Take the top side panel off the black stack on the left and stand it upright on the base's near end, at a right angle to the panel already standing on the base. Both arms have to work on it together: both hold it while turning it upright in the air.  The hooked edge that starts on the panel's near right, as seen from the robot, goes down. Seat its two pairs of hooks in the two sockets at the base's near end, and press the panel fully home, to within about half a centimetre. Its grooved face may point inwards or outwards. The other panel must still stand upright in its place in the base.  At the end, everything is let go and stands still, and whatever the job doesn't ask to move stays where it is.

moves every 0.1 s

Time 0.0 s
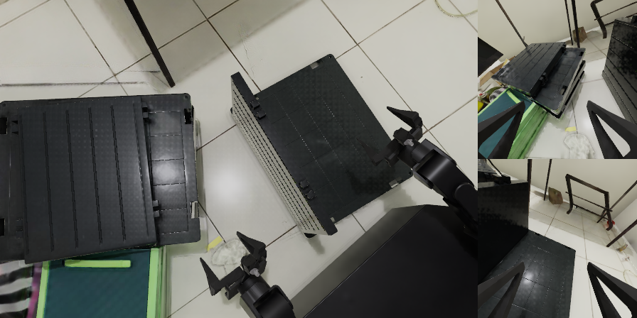C579 R581700311442538572566469569099e672706236 L488696237438534571578531554099e545706136

L494500504497500502460
R498500497 L488501508494499504460
R498500497 L479500514491499507465
R498501498 L474501519488499509486
R498501498 L469502521486499511500
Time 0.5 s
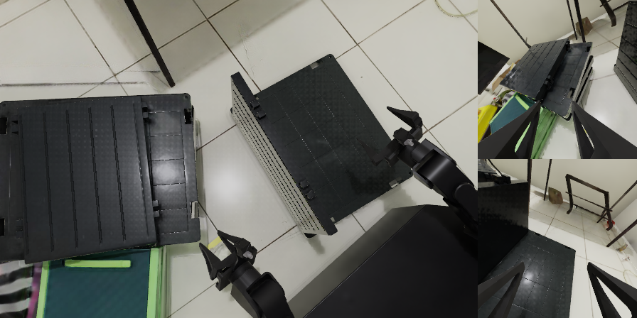C579 R581700311443538572566469569099e672706236 L481695243433536565573546550049e538705142

R498501498 L468504523485499510500
R498500498 L477505514490499506500
R498500498 L477504514490499506500
R498500498 L473505516486498509500
R498500498 L477503514490499506500
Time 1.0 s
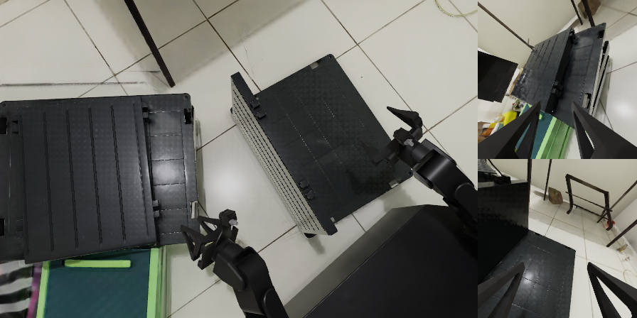C579 R581700311443538572566469569099e672706236 L470696251427538557564565540049e526701152

R499500498 L476500515491499507500
L472504516486498509500
L478508514489499505500
L475500514490499507500
L471503515486498510500
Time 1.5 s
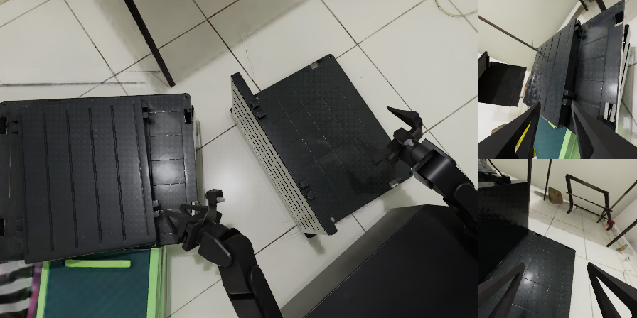C579 R581700311443538572566469569099e672706236 L460696259421537549554579528049e518695161

L477506512490498506500
L476503513490498506500
L472505516486498509500
L466508521483498510500
L466505521484498510500
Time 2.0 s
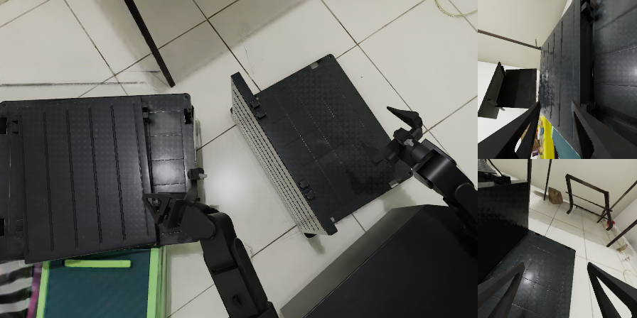C579 R581700311443538572566469569099e672706236 L446696267413532539538592511049e509687172

L470511519484498510500
L474518517483498509500
L481521513485498507500
L485518508488498505500
L492520504493499502500
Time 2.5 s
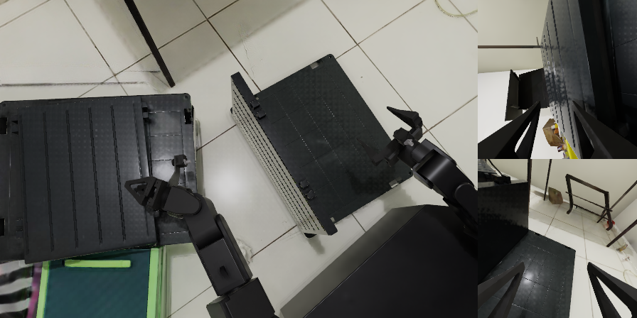C579 R581700311443538572566469569099e672706236 L434702272408526530524597491049e504678184

L497520502497499500500
L500519502
L501517504
L510517501497500499500
L519516500497500498500
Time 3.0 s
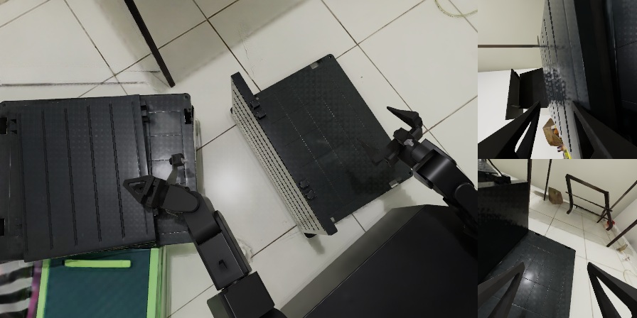C579 R581700311443538572566469569099e672706236 L433704273407524529522597492049e505677187

L526516501498501498500
L529517501498502498500
L530516502498502498500
L531516502498502498500
L531516503
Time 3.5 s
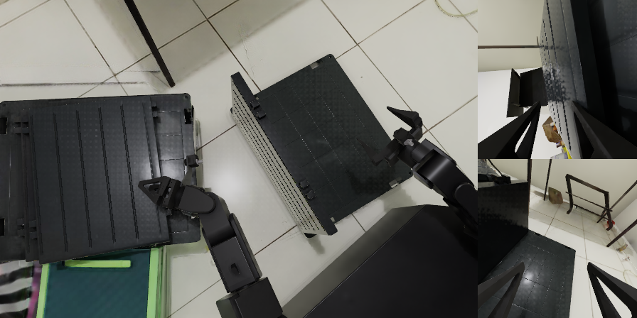C579 R581700311443538572566469569099e672706236 L442705272407524529522597492049e508682184

L530516503
L523515503
L517502502
L514488501
L510489501
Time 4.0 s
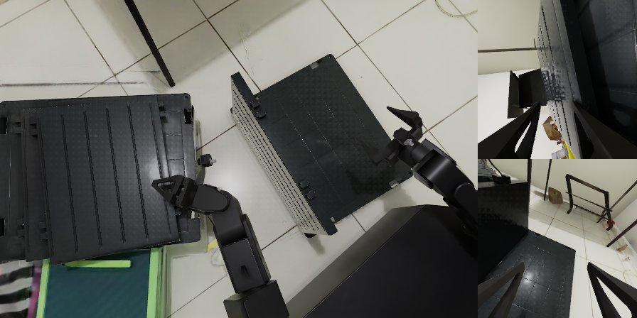C579 R581700311443538572566469569099e672706236 L450704273408527530525596489049e510684182

L503490502
L498498498
L498499497
L498499497
L498499497
L498499498
L498499498
L498500498
L498500498
L498500498
L498500498
L499500498
hold
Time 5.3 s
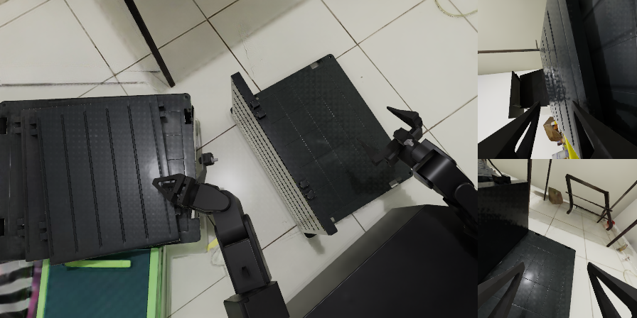C579 R581700311443538572566469569099e672706236 L450703274408526530524597489049e510684182

hold
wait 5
L507502498500499501500
L515503496
L523504496501500502500
L528502497501501504500
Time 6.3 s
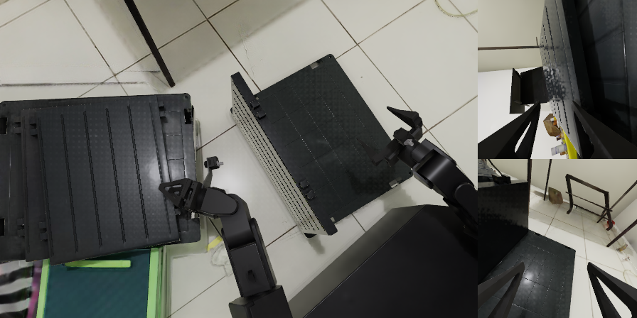C579 R581700311443538572566469569099e672706236 L455704270407524528522597490049e512687180

L526509500502501505500
L521515502503501507500
L510525503501500506500
L502533505500499505500
L488529503498499503500
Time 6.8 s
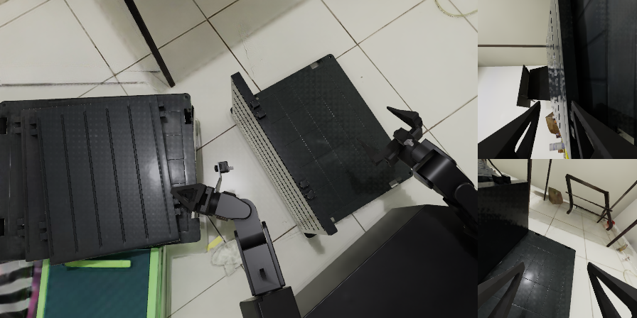C579 R581700311443538572566469569099e672706236 L459711269405511528510599497049e516690179

L480522503496499500500
L477508503
L478499507
L484499506
L488502504
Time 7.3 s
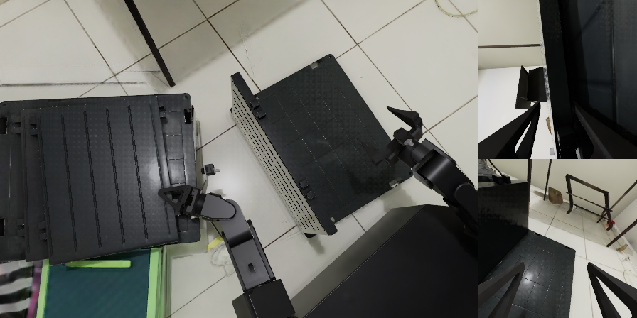C579 R581700311443538572566469569099e672706236 L450715269404511528509599494049e514688183

L495500505501500502491
L499494506502500505491
L502493507501500506483
L504490509502501507488
L504489510502502508466
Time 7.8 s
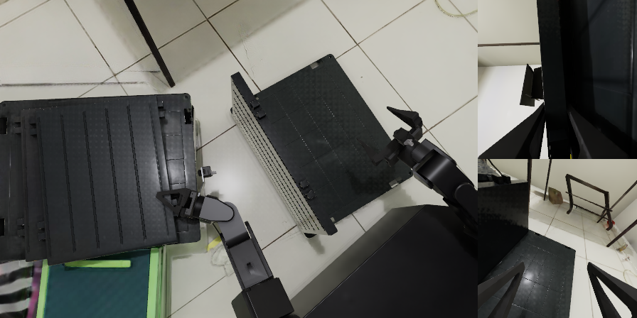C579 R581700311443538572566469569099e672706236 L448713268404500527500600498028e514687184

L504489510502501507471
L503496509500501503475
L504498509500501501476
L503490509501501502476
L504485509501501504490
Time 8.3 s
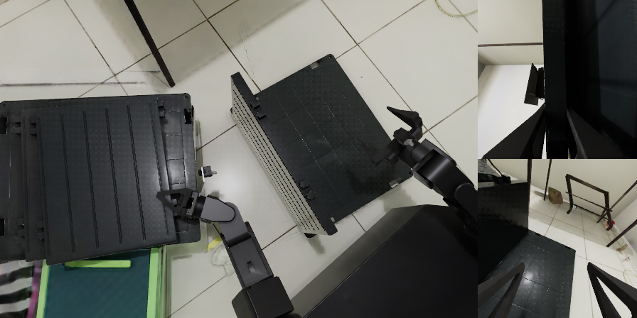C579 R581700311443538572566469569099e672706236 L448712268404496527495600499026e514687185

L504485509501501504490
L503487510
L503487510
L503488510
L503488510
L503488510
L503488510
L503488510
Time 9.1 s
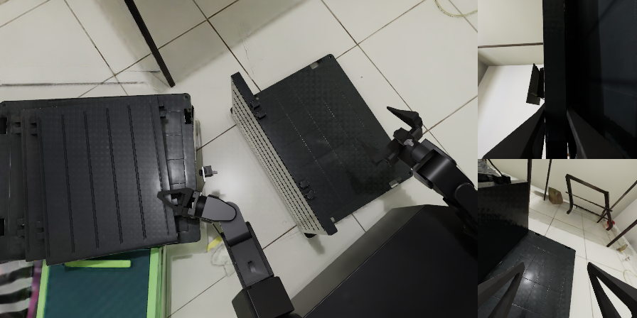C579 R581700311443538572566469569099e672706236 L449712268404495527494600498025e514687185

L502489509
L502489508
L502492506
L502496504
L501497503
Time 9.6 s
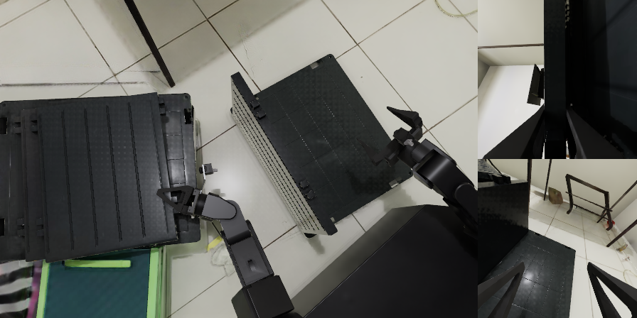C579 R581700311443538572566469569099e672706236 L449710269404494527493600499025e514687185

L501496503
L501497503
L501497503
L501497503
L500496502
L500497502
L500497502
L500497502
L500497502
L499497501
L499497501
L499497501
L499497501
L499497501
R499497501496499501461 L501486499501500502490
R498494502493497501461 L504474497501500503490
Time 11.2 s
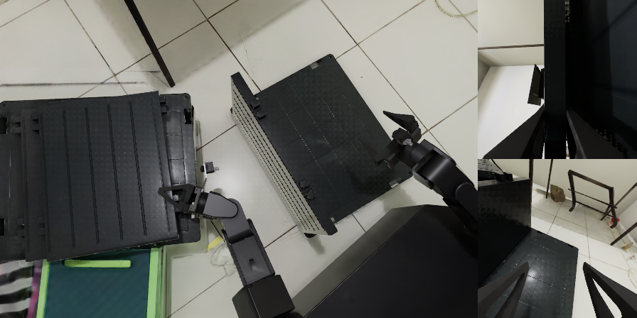C579 R581702309441543569565474572075e671706236 L450708270404494527493600498025e514687184

R497486505492496502475 L509464493502504503490
R499478511493497503495 L511461485503507504490
R500477511496498503500 L510469482503507503490
R499480508495497503500 L513472482502509501490
R499482507494497503500 L517470483501512500490
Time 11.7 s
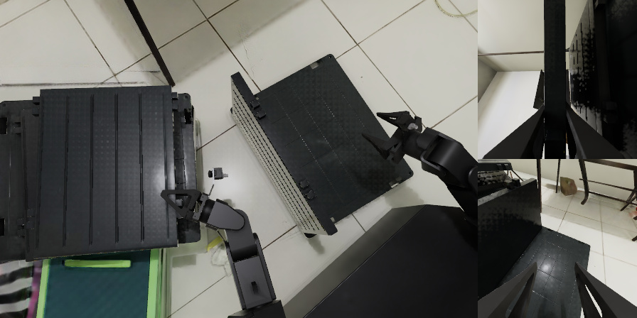C579 R579698310435552556560490579059e670705243 L456693266408491539490599499025e509687171

R500479510494498503500 L520466481502513501490
R500484508497499502500 L512474486503508501490
R500484508497498502500 L512475485503509500490
R499485506492496502500 L516476483501513499490
R500483511494498502500 L514475479501512501490
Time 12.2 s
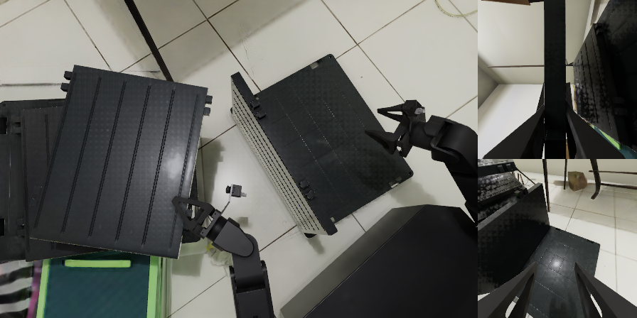C579 R578692311430556545555503583059e668703249 L465682262419491557491600502025e505685156

R500482512493498503500 L513475479502513501490
R499486509488496503500 L516476481501517500490
R500484514488496502500 L518480479501518500490
R500482516488496502500 L514481479501518501490
R500484514487497502500e504482532 L512484481502518501490
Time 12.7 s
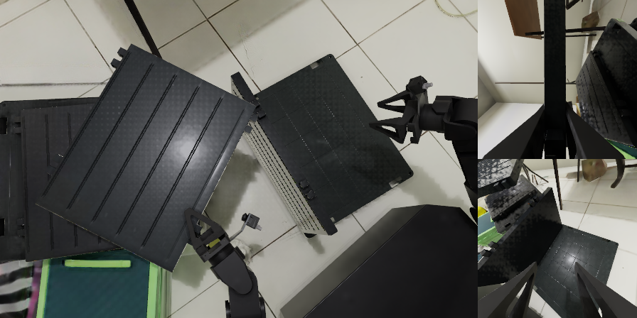C579 R577684312423559523546527585059e665699259 L474674256442491581493600506025e499677140

R500485514486497503500e509479533 L511486480502517501490
R501487512488495500500 L509489481501516500490
R498487511487496501500 L508490482501517501490
R496484510486495503500e503479528 L507490483501517501490
R496484510486496503500e508475529 L506492483501516500490
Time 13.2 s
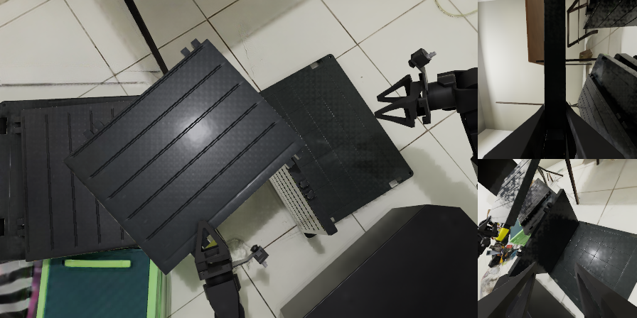C579 R575676314418558500536551578059e666692271 L482671251474490596495599509025e496668128

R502488514489496499500 L505494484501516500490
R498486510487495502500 L504496484501516500490
R496486510486496502500e501480522 L500499485501515500490
R495485510485496503500e504477523 L497502485500514500490
R499488511487496500500 L496503485499514500490
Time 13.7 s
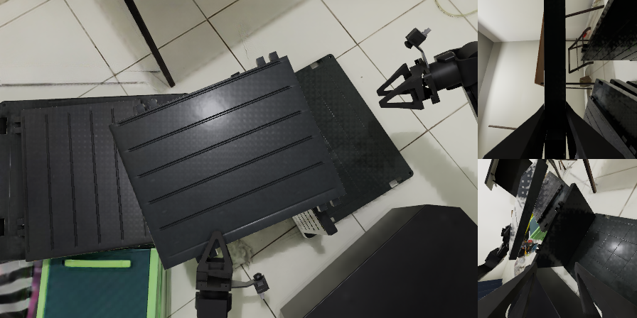C579 R574669315418552477525570566059e667682282 L489670246509488599498599512025e494662123

R498487510486496501500 L497501486500515500490
R494485507486496503500e497482517 L498498487501515500490
R493485507486496503500e500479518 L497496489501514500490
R496491507487495499500 L497497489501514501490
R494488507485496502500 L497498489501515500490
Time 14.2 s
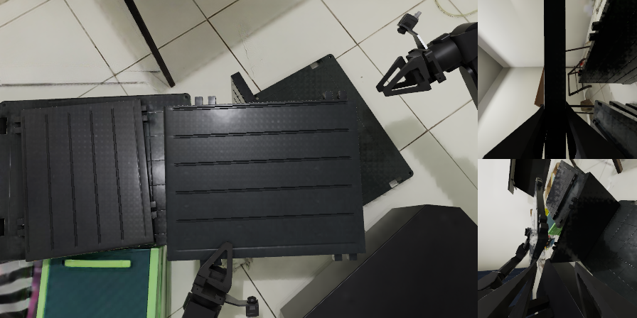C579 R572662317419540457517586548059e664676288 L495670240543488590501599513025e492659124

R488488502485496503500e493486513 L497498490501515499490
R484489498485495503500e493485513 L497498491501514500490
R480497492488495500500 L499498493501513498490
R476497488487496502500 L500498495501512498490
R471499481489496502500e484499504 L499498497501509498490
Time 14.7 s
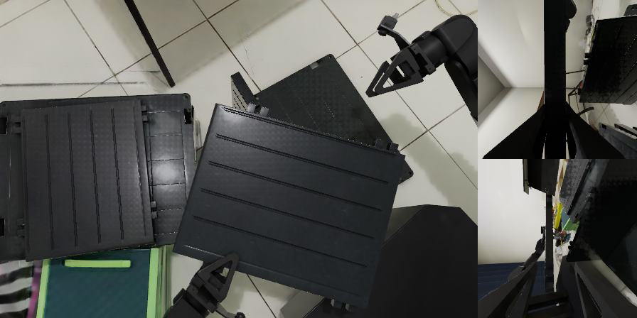C579 R563659312421523443509596526059e660673291 L499670235568489573502599513025e491658128

R469501478492496502500e486497504 L497498499501505497490
R479504483496497500500 L495498500501502497490
R485500489497499501500 L496499500500501497490
R485499489497498501500 L496498500500500497490
R487499489497498501500e494497503 L495498500501499497490
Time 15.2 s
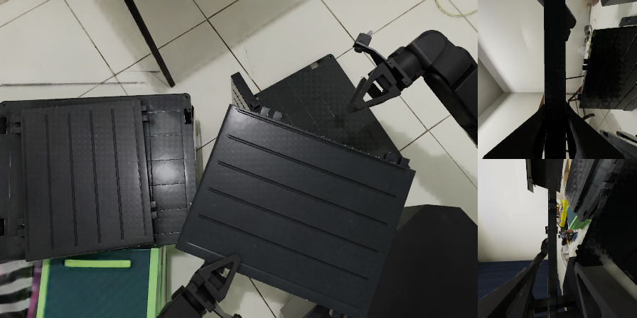C579 R555660305423517439507598519059e655673292 L499670234572489568503599513025e490658129

R487499490497498502500e495496503 L495497501501498497490
R491500493 L495498501501498497490
R493497497499499500500 L495497500501499497490
R492497496498499501500 L495498500501499497490
R490497495 L495497501501498497490
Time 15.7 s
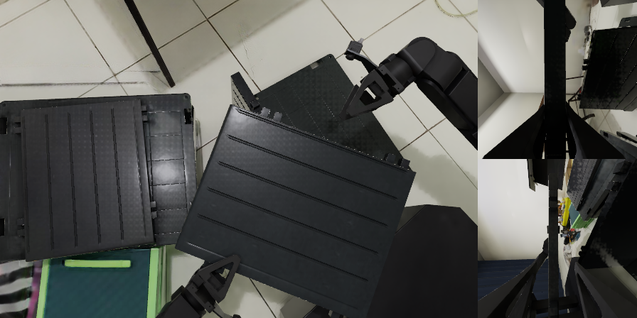C579 R552661302424515437506598517059e653673292 L499670234572489568503599513025e490659129

R490498494 L495497501501498497490
R493499496 L496497501501498497490
R495499498 L496497501501498497490
R496499498 L496497500501499497490
R496499498 L497497500501499497490
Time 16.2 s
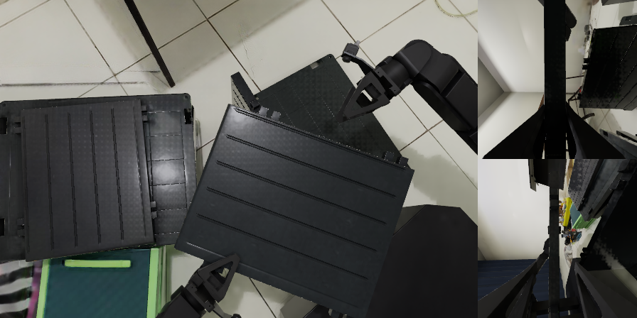C579 R550661301423515437506599516059e652674292 L499670234572489569503599513025e490659129

R496499498 L496497501501498497490
R497499498 L496497500501499497490
R497499498 L496497500501499497490
R497498499 L496497501501498497490
R498499499 L496497501501498497490
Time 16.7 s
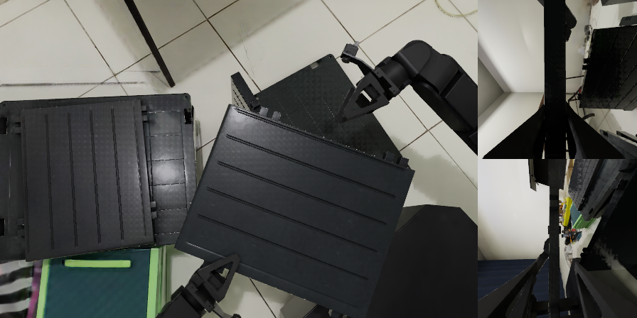C579 R550661301424514437506599516059e652674292 L499670234572489569503599513025e490659129

R498498500 L496497500501499497490
R498499499 L497497500501499497490
R498498500 L496497500501499497490
R498499500 L496497500501499497490
R498499500 L496497501501498497490
R498498500 L496497501501498497490
R498498500 L496497500501499497490
R498499499 L496497500501499497490
R498499500 L496497501501498497490
R498498500 L495497501501498497490
R498499500 L496497500501499497490
R493499491499500501500 L496497500501499497490
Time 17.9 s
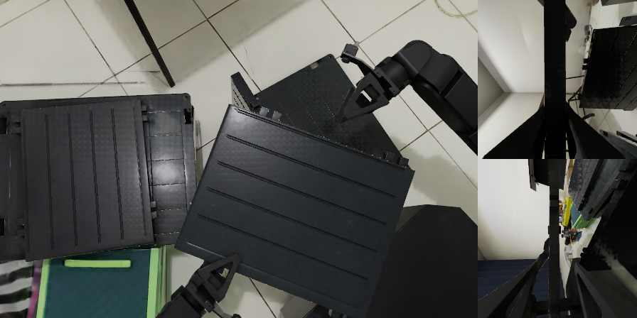C579 R550661301424514437506599516059e652674292 L499670234572489569503599513025e490659129

R489499483498500501500 L495497501501498497490
R484500472498499502500 L496497501501498497490
R483501466499498502500 L496497501501499497490
R489503473 L496497500501499497490
R490502480 L496497501501498497490
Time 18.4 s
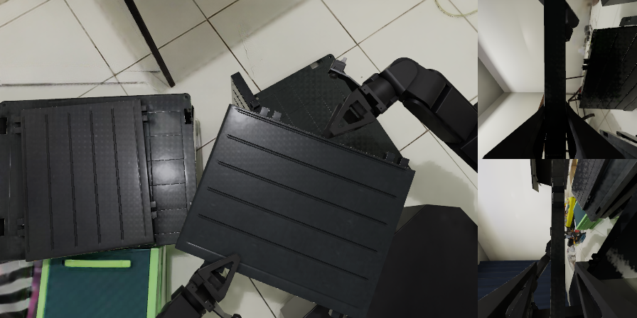C579 R543661293423511438504599513059e647678289 L499670234572489568503599513025e490659129

R489503485e489511491 L495497501501498497490
R488504483500499501500e487512490 L496497500501499497490
R489500482498499502500 L496497500501499497490
R495500490 L495497500501498497490
R496500492500499501488 L495497501501498497490
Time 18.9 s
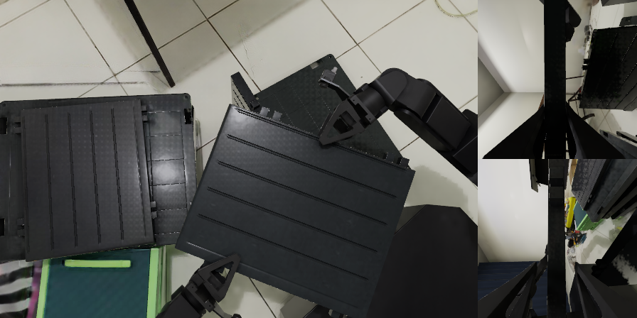C579 R538662288422511438504599513057e643680287 L499670234572489568503599513025e490659129

R495501491500499501488 L496497500501498497490
R494501491500499500494 L496497500501499497490
R494502492 L496497500501499497490
R494502491 L495497500501498497490
R495501493501500501460 L495497500501498497490
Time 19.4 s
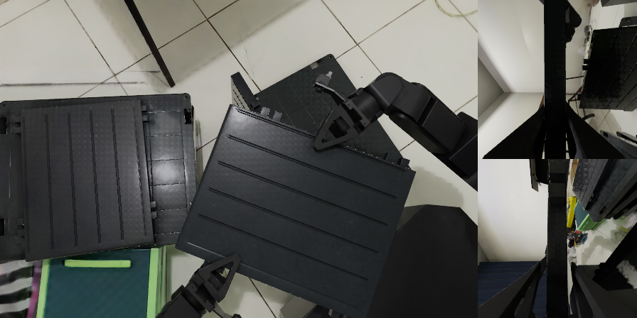C579 R536662286423511438504599512047e641681286 L499670234572489568503599513025e490659129

R498500495501500501460 L495497500501498497490
R500501496500499500466 L496497500501498497490
R500500496500499500476 L496498500501498497490
R500500496500499500476 L496497500
R500500496500499500476 L496498500501499497490
R500499496 L496498500
R500500496 L495498501501498497490
R500500496 L495498501501498497490
R500500496 L496498500501498497490
R500499496 L496498500501498497490
R500500496 L496498500501499497490
R500500496 L496498500501499497490
R500500497 L495498501501498497490
R500500496 L495497501501498497490
R500500497 L496498500501498497490
R500500497 L496497500501498498490
R500499497 L496498500
R500499497 L496498500501499497490
R499493496504498501490 L498496498504497499490
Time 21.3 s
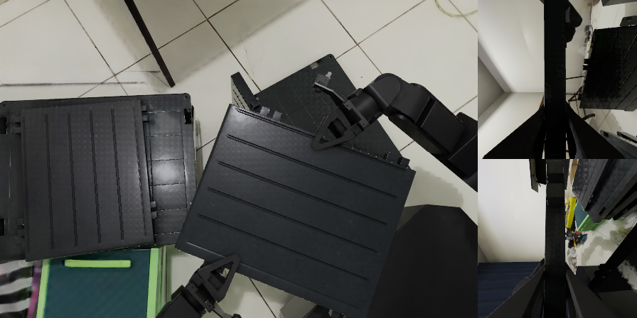C579 R535662286422511438504599513025e640680287 L499670234572488568503599514025e490659129

R498486495507496502490 L501494496507495500490
R498476493512494503490 L505492492512493501490
R498469492514493504490 L507489491514492502490
R498465491516492504490 L510488490516492502490
R498464490518491504490 L511489490517492503490
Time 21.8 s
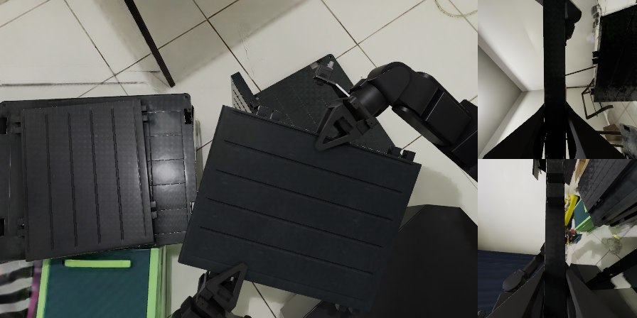C579 R534650283428520434495594534025e637672292 L503666231565477572494593535025e494663125

R498464489518491503490e493460525 L512490492517492502490
R499465488518491503490e495457524 L513491493516493503490
R501466486518491502490 L514492494516493502490
R501468487518492503490 L512492494517493501490
R500468485518491503490 L511492495517493502490
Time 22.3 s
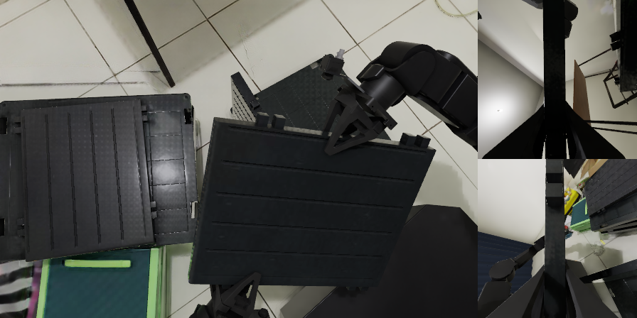C579 R534632278436536432482579559025e632654301 L508662229557460572480578559025e500672124

R500468485517491503490e494454515 L509491496517492502490
R499468483517492503490e495450515 L508491496517492502490
R501472483518492502490 L509492498517492501490
R502473483518492503490 L508494499517492501490
R501473482517492503490e494456506 L507494498517492501490
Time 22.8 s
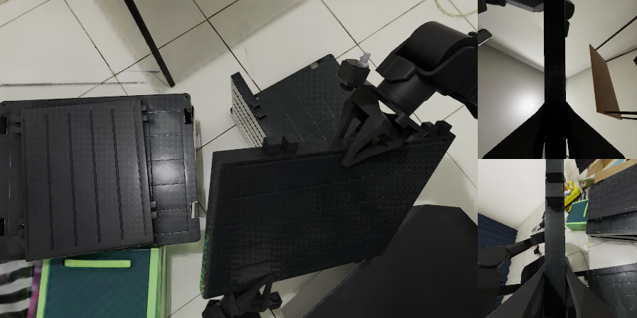C579 R534616271442551437467557576025e629635306 L513658229552444564466556576025e509684130

R500473480517492504490e495451505 L506493498517492502490
R503474481518493503490 L507493500517492502490
R504476482517493503490 L507494502517492502490
R503474481517493504490 L505493503517492502490
R502473480517492504490e498450496 L503491503518492502490
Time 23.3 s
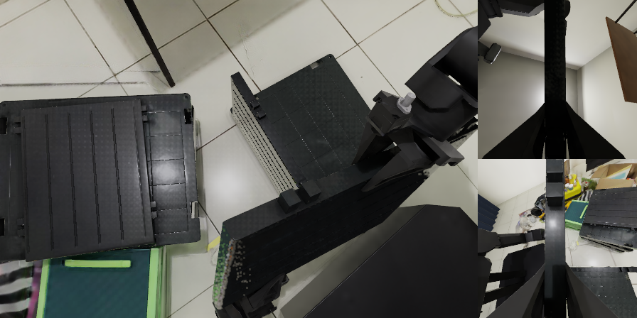C579 R536604261447566446452530583025e625615307 L517655230548429552452529583025e520696142

R504472480518492504490e502444494 L503490504518492502490
R506474483518494504490 L504490506517492502490
R506476483517494505490 L503491506517491502490
R504480484514494504490e502461490 L501494503514492501490
R502482487512496503490e506459489 L500494503512494501490
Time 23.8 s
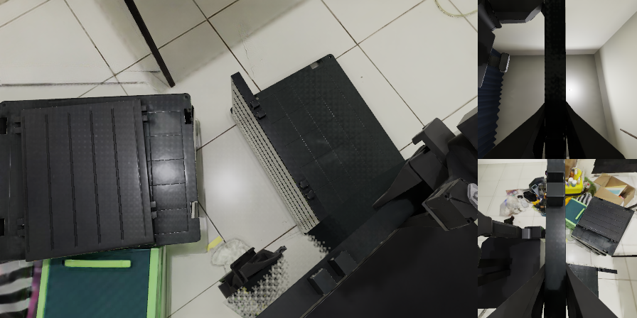C579 R539593250450576459440503580025e625596303 L519650233547420537440501580025e530703158

R501489497506499502490 L499497502506497500531
R500495502 L498500502501499499531
R499497504 L498504498499500498527
R500496503 L497506499498500498507
R500496503 L496506499498500497500
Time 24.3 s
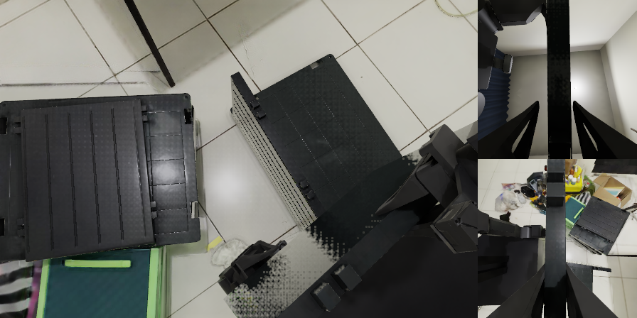C579 R539593249450578462439500579025e625590302 L520649233548419533439495579054e530703162

R500496502 L496505499498500497500e506503498
R500495502 L497506500497500498500e506503498
R500495502 L500511502496499501500
R500495502 L503518504493499504500
R508496503499501501490e518485498 L505528507488499509500
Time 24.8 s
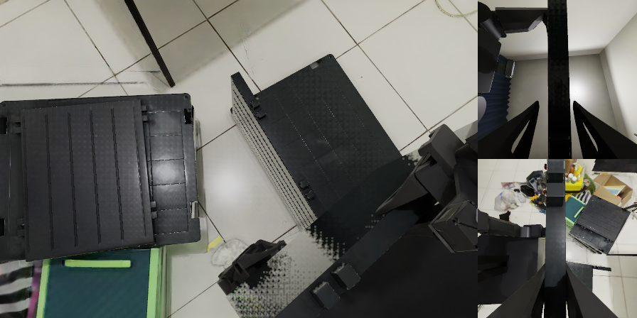C579 R539593249450577461439501579025e626590302 L522651234554424536439494579054e530703162

R516497504500500500490e527482499 L505534508485499512500
R531497509504500499490 L500537505483500511500
R538496506503499500490 L496534500485500508500
R528496503503499501490 L495527499488500504500
R528494502503499502490e532489498 L492524494488500501536
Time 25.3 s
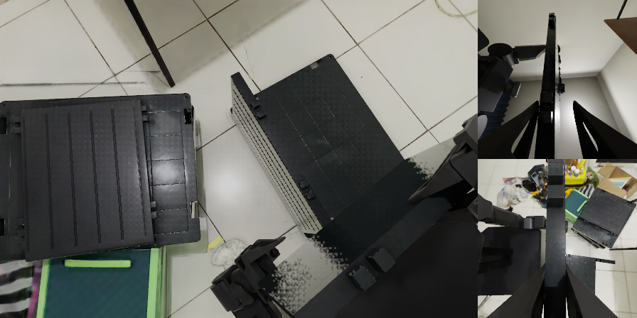C579 R550596253454580462439502579025e639588303 L525662237568445548440496580061e527701158

R535495501503498501490e537488497 L491529492485500503536
R538496505504499500490 L491530490485499504522
R536499507503500500490 L490532488484499503500
R536500503502498499490 L491534487483500503500
R535499503503498500490 L490532486484500503500
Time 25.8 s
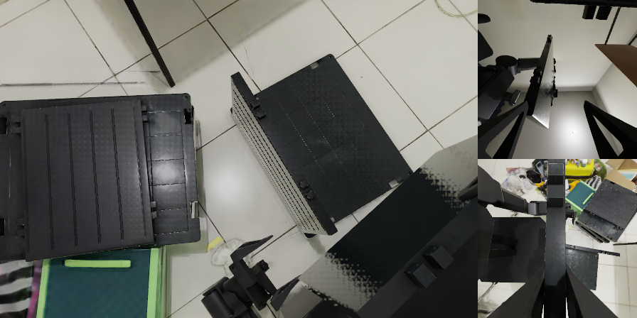C579 R567597254458583463436502577025e653587303 L522671233574464556441504580090e520697150

R534500504503499501490e538496494 L488531485483500503500
R536503503503499501490e541496492 L490533485482500503500
R535505506504501500490 L490531484484500502500
R532512504503500499490 L491530485484499501500e488486473
R529518502 L492530486482499502500e489486475
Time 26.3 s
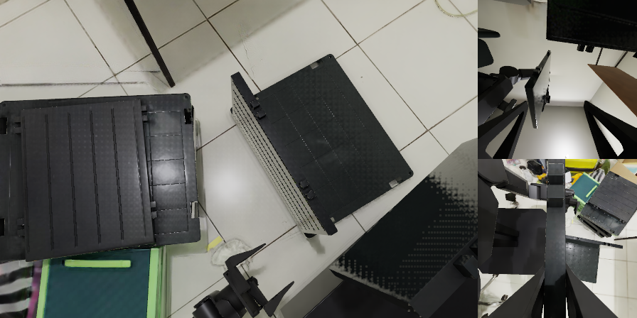C579 R581601256459584465435500576025e669588300 L519680229578484561441515579090e514692141

R529520503502499499490 L491529484483500502500
R525526504e532507491 L495525486485500502500
R521531503501501498490e529506491 L497525489485500502500
R522533505503502497490 L498525487485499503500
R519531501 L500524487485500503500
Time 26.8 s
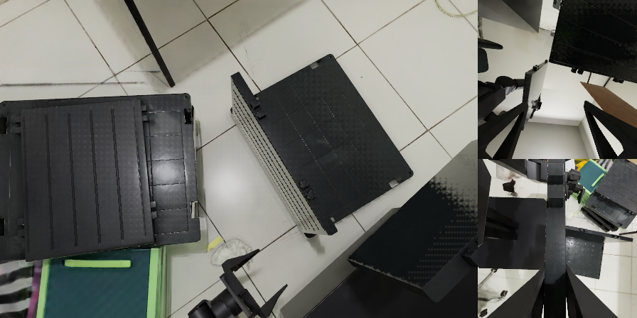C579 R592615258461586467435499576025e682593298 L518689226579505562440527575090e510687135

R514535501 L502522488486500502500e493488482
R513539501500501498490 L502522489485500503500e491486483
R510525500e513504495 L500515489489500501500
R508524498e511503495 L501513491490500502500
R505527500501502501490 L504518493487500502500
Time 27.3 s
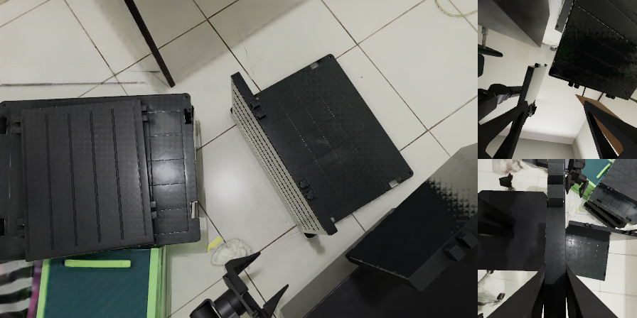C579 R595630258461586468435499576025e687598297 L519695225578521558438536570090e507683131

R508535501 L504518491486500503500
R508526498 L502514491491500502500
R506526497 L504514491491500502500e493489490
R502529498501501500490 L505519492487500503500e491487491
R505539499 L505518490485501503500
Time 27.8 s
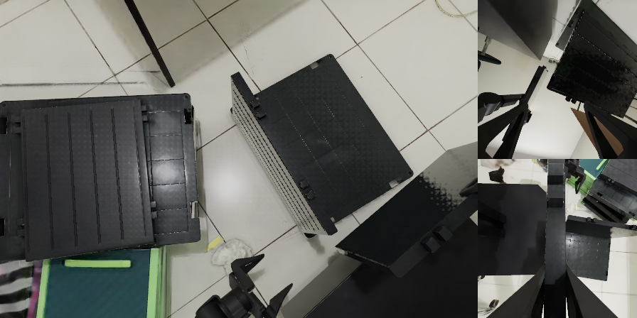C579 R595645259460587470437498578025e688603297 L521702224577536552437544564090e504680129

R506526496 L502509495491500502500
R504524497498501499490 L504510495492500502500
R502529498 L504515495488500504500
R505539498499502499490 L506515494487501504500e489487498
R506526496 L503509495491500502500e489486497
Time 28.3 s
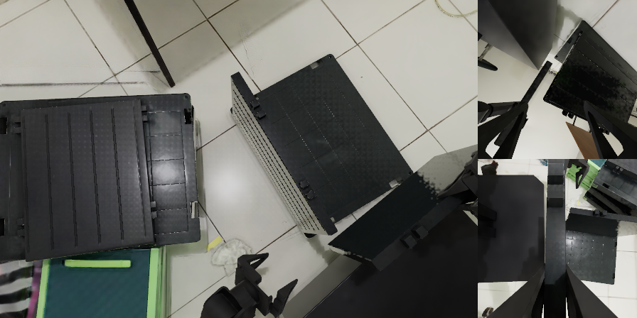C579 R596661259460587470439499579025e687609299 L525706224575549544435548558090e502677131

R505523495 L501511493490500503500
R501528497500501500490 L503515494488499504500
R504539497499502498490 L508515495487501504500
R504525494e498517502 L506509495492500502500e491489501
R502524497e498517502 L505510496492500502500e490487502
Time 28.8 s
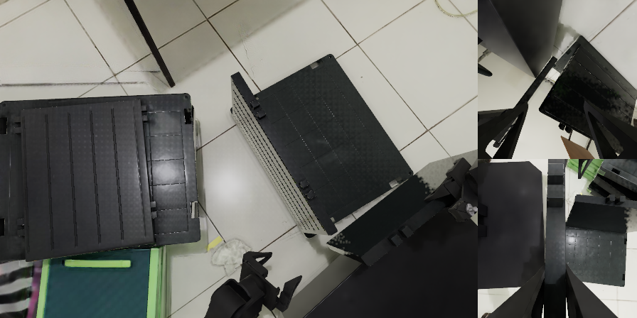C579 R597675258460587471440500580025e686616300 L527710225572560536432552552090e499674133

R497526499500501502490 L502515491487500504500
R500530500500502499490 L504515494488500503500
R500525498 L506511495491500502500
R499520499 L505510497492500501500e492491505
R497517501 L506508498494500500500e491489506
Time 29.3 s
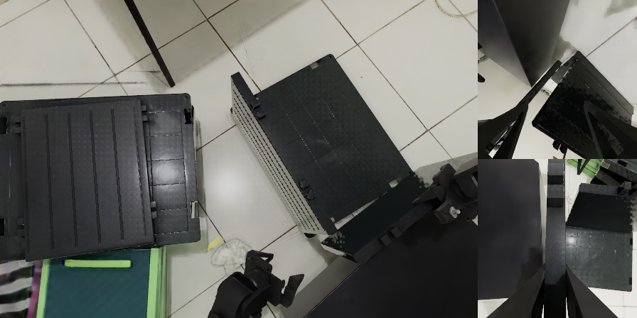C579 R597686258459587472441499581025e684621301 L530714224568569525429554546090e495671136

R499516500499501500490 L502508495493500501500
R499513499 L499509491493498501500
R499510500 L500509492495498500500
R498509500 L500508493495499500500e494491500
R498508500 L500508493494499500500e493489501
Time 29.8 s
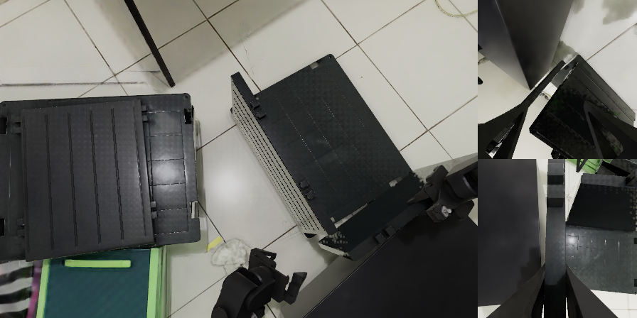C579 R596691258459587471442500582025e683624301 L531716224567572520428555543090e493669139

R499508499 L497507493494499501500
R499508500500501500490 L499507493495498500500
R499506500 L500507493496498499500
R499503499 L500505494497498499500e497494498
L499505494497498499500e497494498
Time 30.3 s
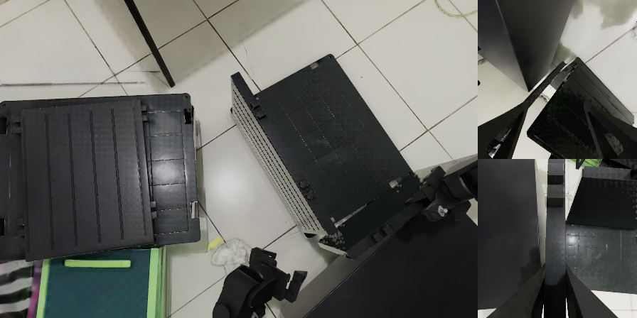C579 R596694258459587472443500582025e683625302 L531716225566573518428555542090e492667140

L497505492497499500500
L497505493498498499500
L498505493497498499500
L497505493497498499500
L498505493497498499500
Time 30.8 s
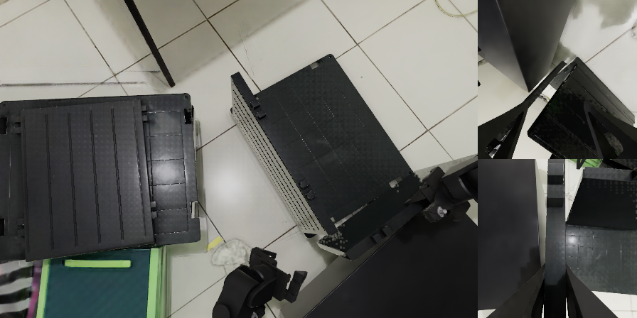C579 R596694258459587471443500582025e682626302 L531716225566573518428554542090e491666140

L497506493497497499500
L497505493497498499500
L497505493497498499500
L497506493497498499500
L497505493497498499500
L497506494497497499500
R497500500499500501490 L497505494497497499500
R494500500498500502490 L497505493497498499500
R493501502499501502490 L497505493498498499500
R493502504 L497505493498498499500
R495505506500503500490 L497505493497498499500
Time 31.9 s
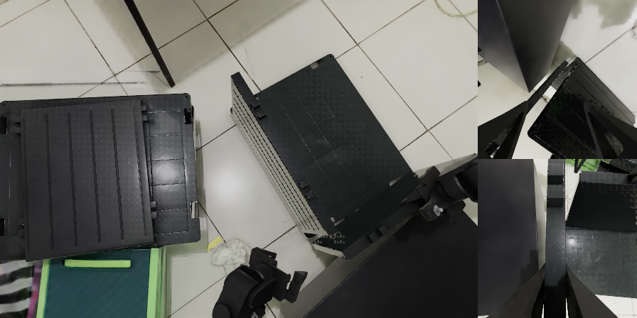C579 R594695258457585471444500583025e681627302 L531716225566573518428554542090e491666140

R495506508499504500490 L497506493497497499500
R497507508500504500490 L497506494497497499500
R498507508500504500490 L497505493497498499500
R498506505 L497505493497498499500
R498505504500502500490 L497505493497497499500
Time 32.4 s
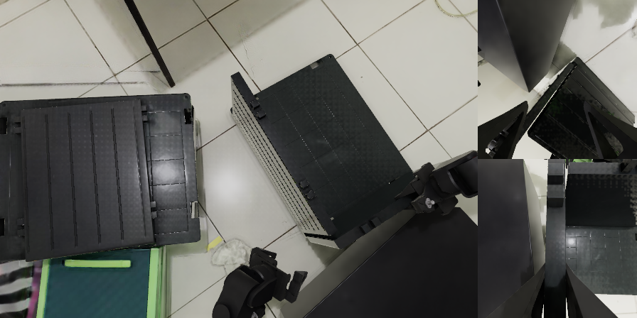C579 R592698262455585473449500586025e681628302 L531716225566573519427554542090e491666140

R498505503 L497506493497497499500
R499505502500501500490 L497505493497498499500
R500505500 L497505493497498499500
R501505500 L497506493497498499500
R501505500 L497506493497498499500
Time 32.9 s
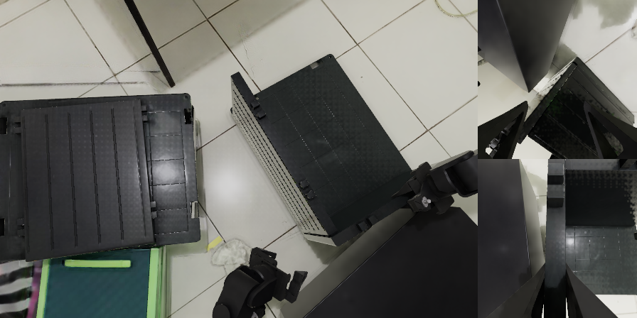C579 R592700262454585474450500587025e680629302 L531716225566573518427554542090e491666140

R501505500 L497506493497497499500
R501506500 L497506494497497499500
R502507501 L497505493497498498500
R503507501 L497505493497498498500
R503506501 L497506494497497499500
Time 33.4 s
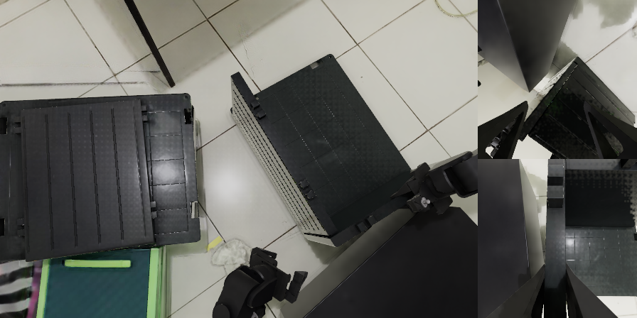C579 R591700262453584474450499586025e680630302 L531716225566573518428555542090e491666140

R503506502 L496506494497497499500
R503505502 L497506493497498499500
R503505502 L497506493497498499500
R503505502 L497506494497497499500
R503505502 L497506494497497499500
R503505502 L497506493497498499500
R502505503 L497506493497498499500
R502504503 L497506493497498499500
R502504501 L497506494497497499500
R502503501 L497506494497497499500
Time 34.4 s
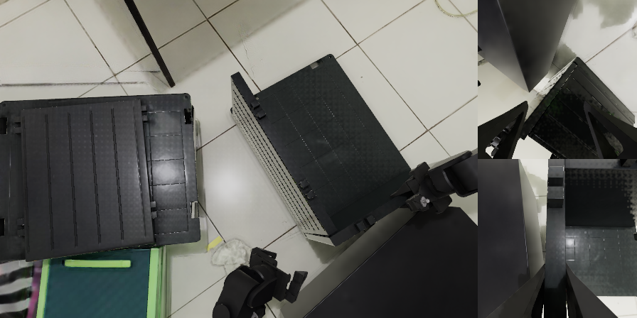C579 R591701263453584474450499586025e680630302 L531716225566573518428555542090e491666140

R502503501 L497506493497498499500
R502503501 L497506493497498499500
R502503501 L497506493497498499500
R502503501 L497506493497498499500
R502503501 L497506493497497499500
R502503500 L497506494497497499500
R502503500 L497506493497498499500
R502502500 L497506493497498499500
L497506493497498499500
L497506494497497499500
L497506494497497499500
L497506493497498499500
L497506493497498499500
L497506493497498499500
R501501500499501499490 L497506494497497499500
R501500499 L497506494497497499500
L497506493497498499500
R502500498499502500490 L497506493497498499500
R503501498 L497506493497498499500
R503502497 L497506493497498499500
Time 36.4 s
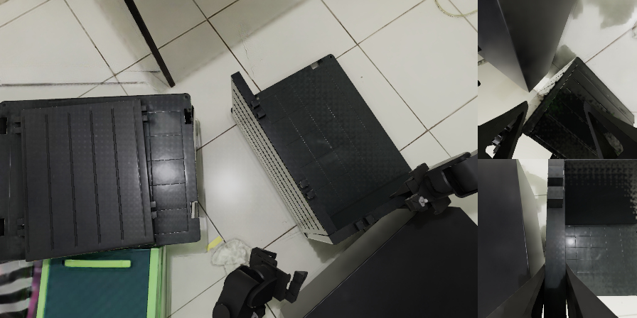C579 R592703262453585474452500588025e680630302 L531716225566573518428555542090e491666140

R500498498499499502490 L497506494497497499500
R501499498 L497506494497497499500
R501499499 L497506493497498499500
R501497498 L497506493497498499500
R501497498 L497506493497498499500
R501497498 L497506494497497499500
R501497499 L497506494497497499500
R501497498 L497506493497498499500
R501497499 L497506493497498499500
R501497499 L497506493497498499500
R501497498 L497506494497498499500
R501497499 L497506494497497499500
R501497498 L497506494497497499500
R501497499 L497506493497498499500
R501497499 L497506493497498499500
R502499498 L497506493497498499500
R502501498 L497506494497497499500
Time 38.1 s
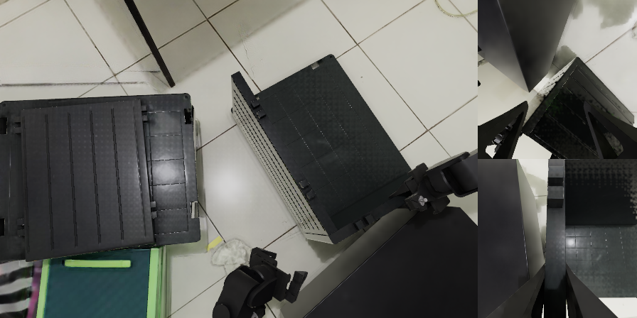C579 R592703262452584473452500587025e680631302 L531716225566573518428555542090e491666140

R503503498 L497506494497497499500
R503504497500499499490 L497506493497498499500
R503502497500499499538 L497506493497498499500
R502501498500499499538 L497506493497498499500
R501499498500499499533 L497506494497498499500
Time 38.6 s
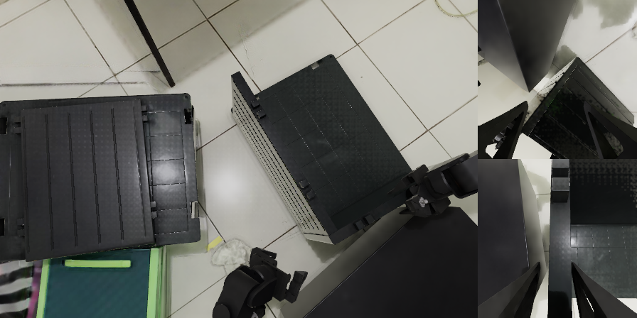C579 R593705262454584473451501587054e680631302 L531716225566573518428555542090e491666140

R497493501500499501513 L497506494497497499500
R498489502 L497506494497497499500
R500485504 L497506493498498499500
R506473510 L497506493497498499500
R511461513502501503500 L496506493497497499500
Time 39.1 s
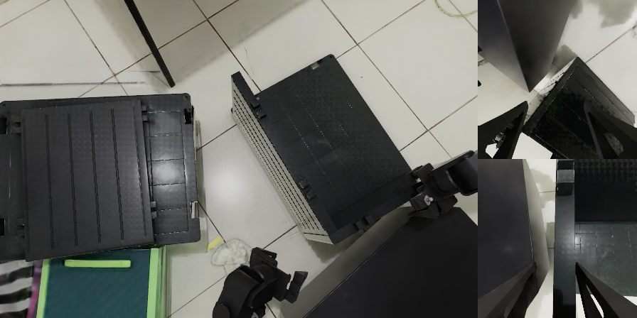C579 R597703263456585471451504587061e684628301 L531716225566573518428555543090e491666140

R515448517503501504500 L497506494497497499500
R518441513502499504500 L497506493497498499500
R507457509503499505500 L497506493497498499500
R497478503503499505500 L497506493497497499500
R494489494501497503500 L497506494497497499500
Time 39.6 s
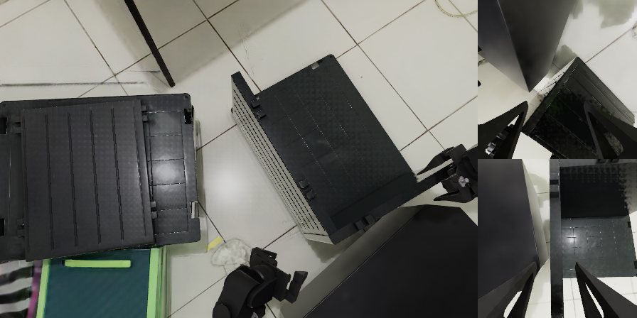C579 R605689270455585474454502589061e697618294 L531716225566573518428555542090e491666140

R494489493501497503500 L497506493497498499500
R494489493501497503500 L497506493497498499500
R494489493500497503500 L497506493497498499500
R494489493500497503500 L497506494497497499500
R494489494501497503500 L497506494497497499500
R494489494501497503500 L497506493497498499500
R494489494501497503500 L497506493497498499500
R494489494501497503500 L497506493497498499500
R494489494501497503500 L497506493497497499500
R495491495500497503500 L497506494497497499500
R496494496 L497506493497498499500
R497497499 L497506493497498499500
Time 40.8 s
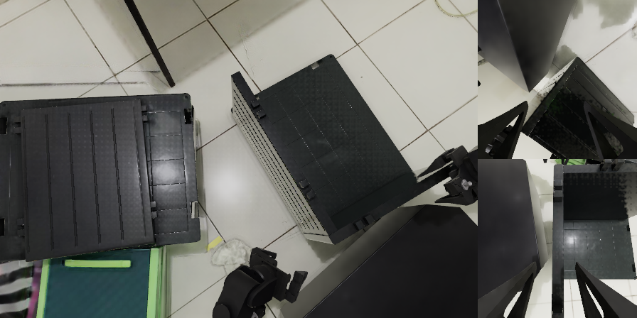C579 R604687268454585473451501587061e697618294 L531716225566573518428555542090e491666140

R497497499 L497506493497498499500
R498497499 L497506493497498499500
R498497499 L497506494497497499500
R498497500 L497506494497497499500
R498497500 L497506493497498499500
R498497500 L497506493497498499500
R498497500 L497506494497497499500
R498497500 L497506494497497499500
R498498500 L497506493497498499500
L497506493497498499500
L497506493497498499500
L497506494497498499500
L497506494497497499500
L497506494497497499500
L497506493497498499500
L497506493497498499500
L497506494497498499500
L497506494497497499500
L497506494497497499500
L497506493498498499500
L497506493498498499500
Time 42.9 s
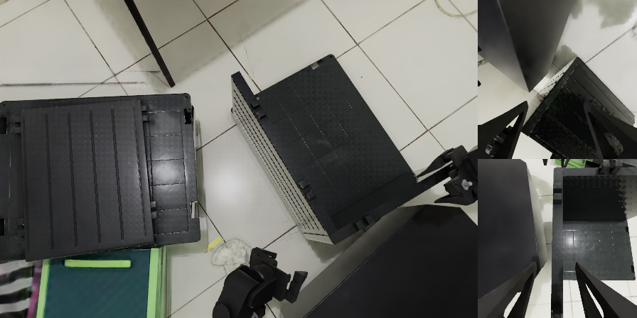C579 R603686268454584473451501587061e696618294 L531716225566573518428555542090e491666140

L497506493497497499500
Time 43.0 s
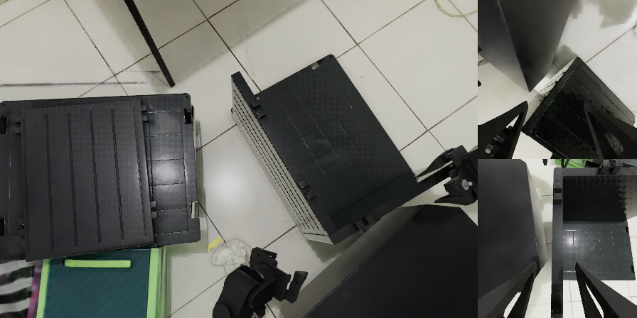C579 R603686268454584473451501587061e696618294 L531716225566573518428554543090e491666140

done
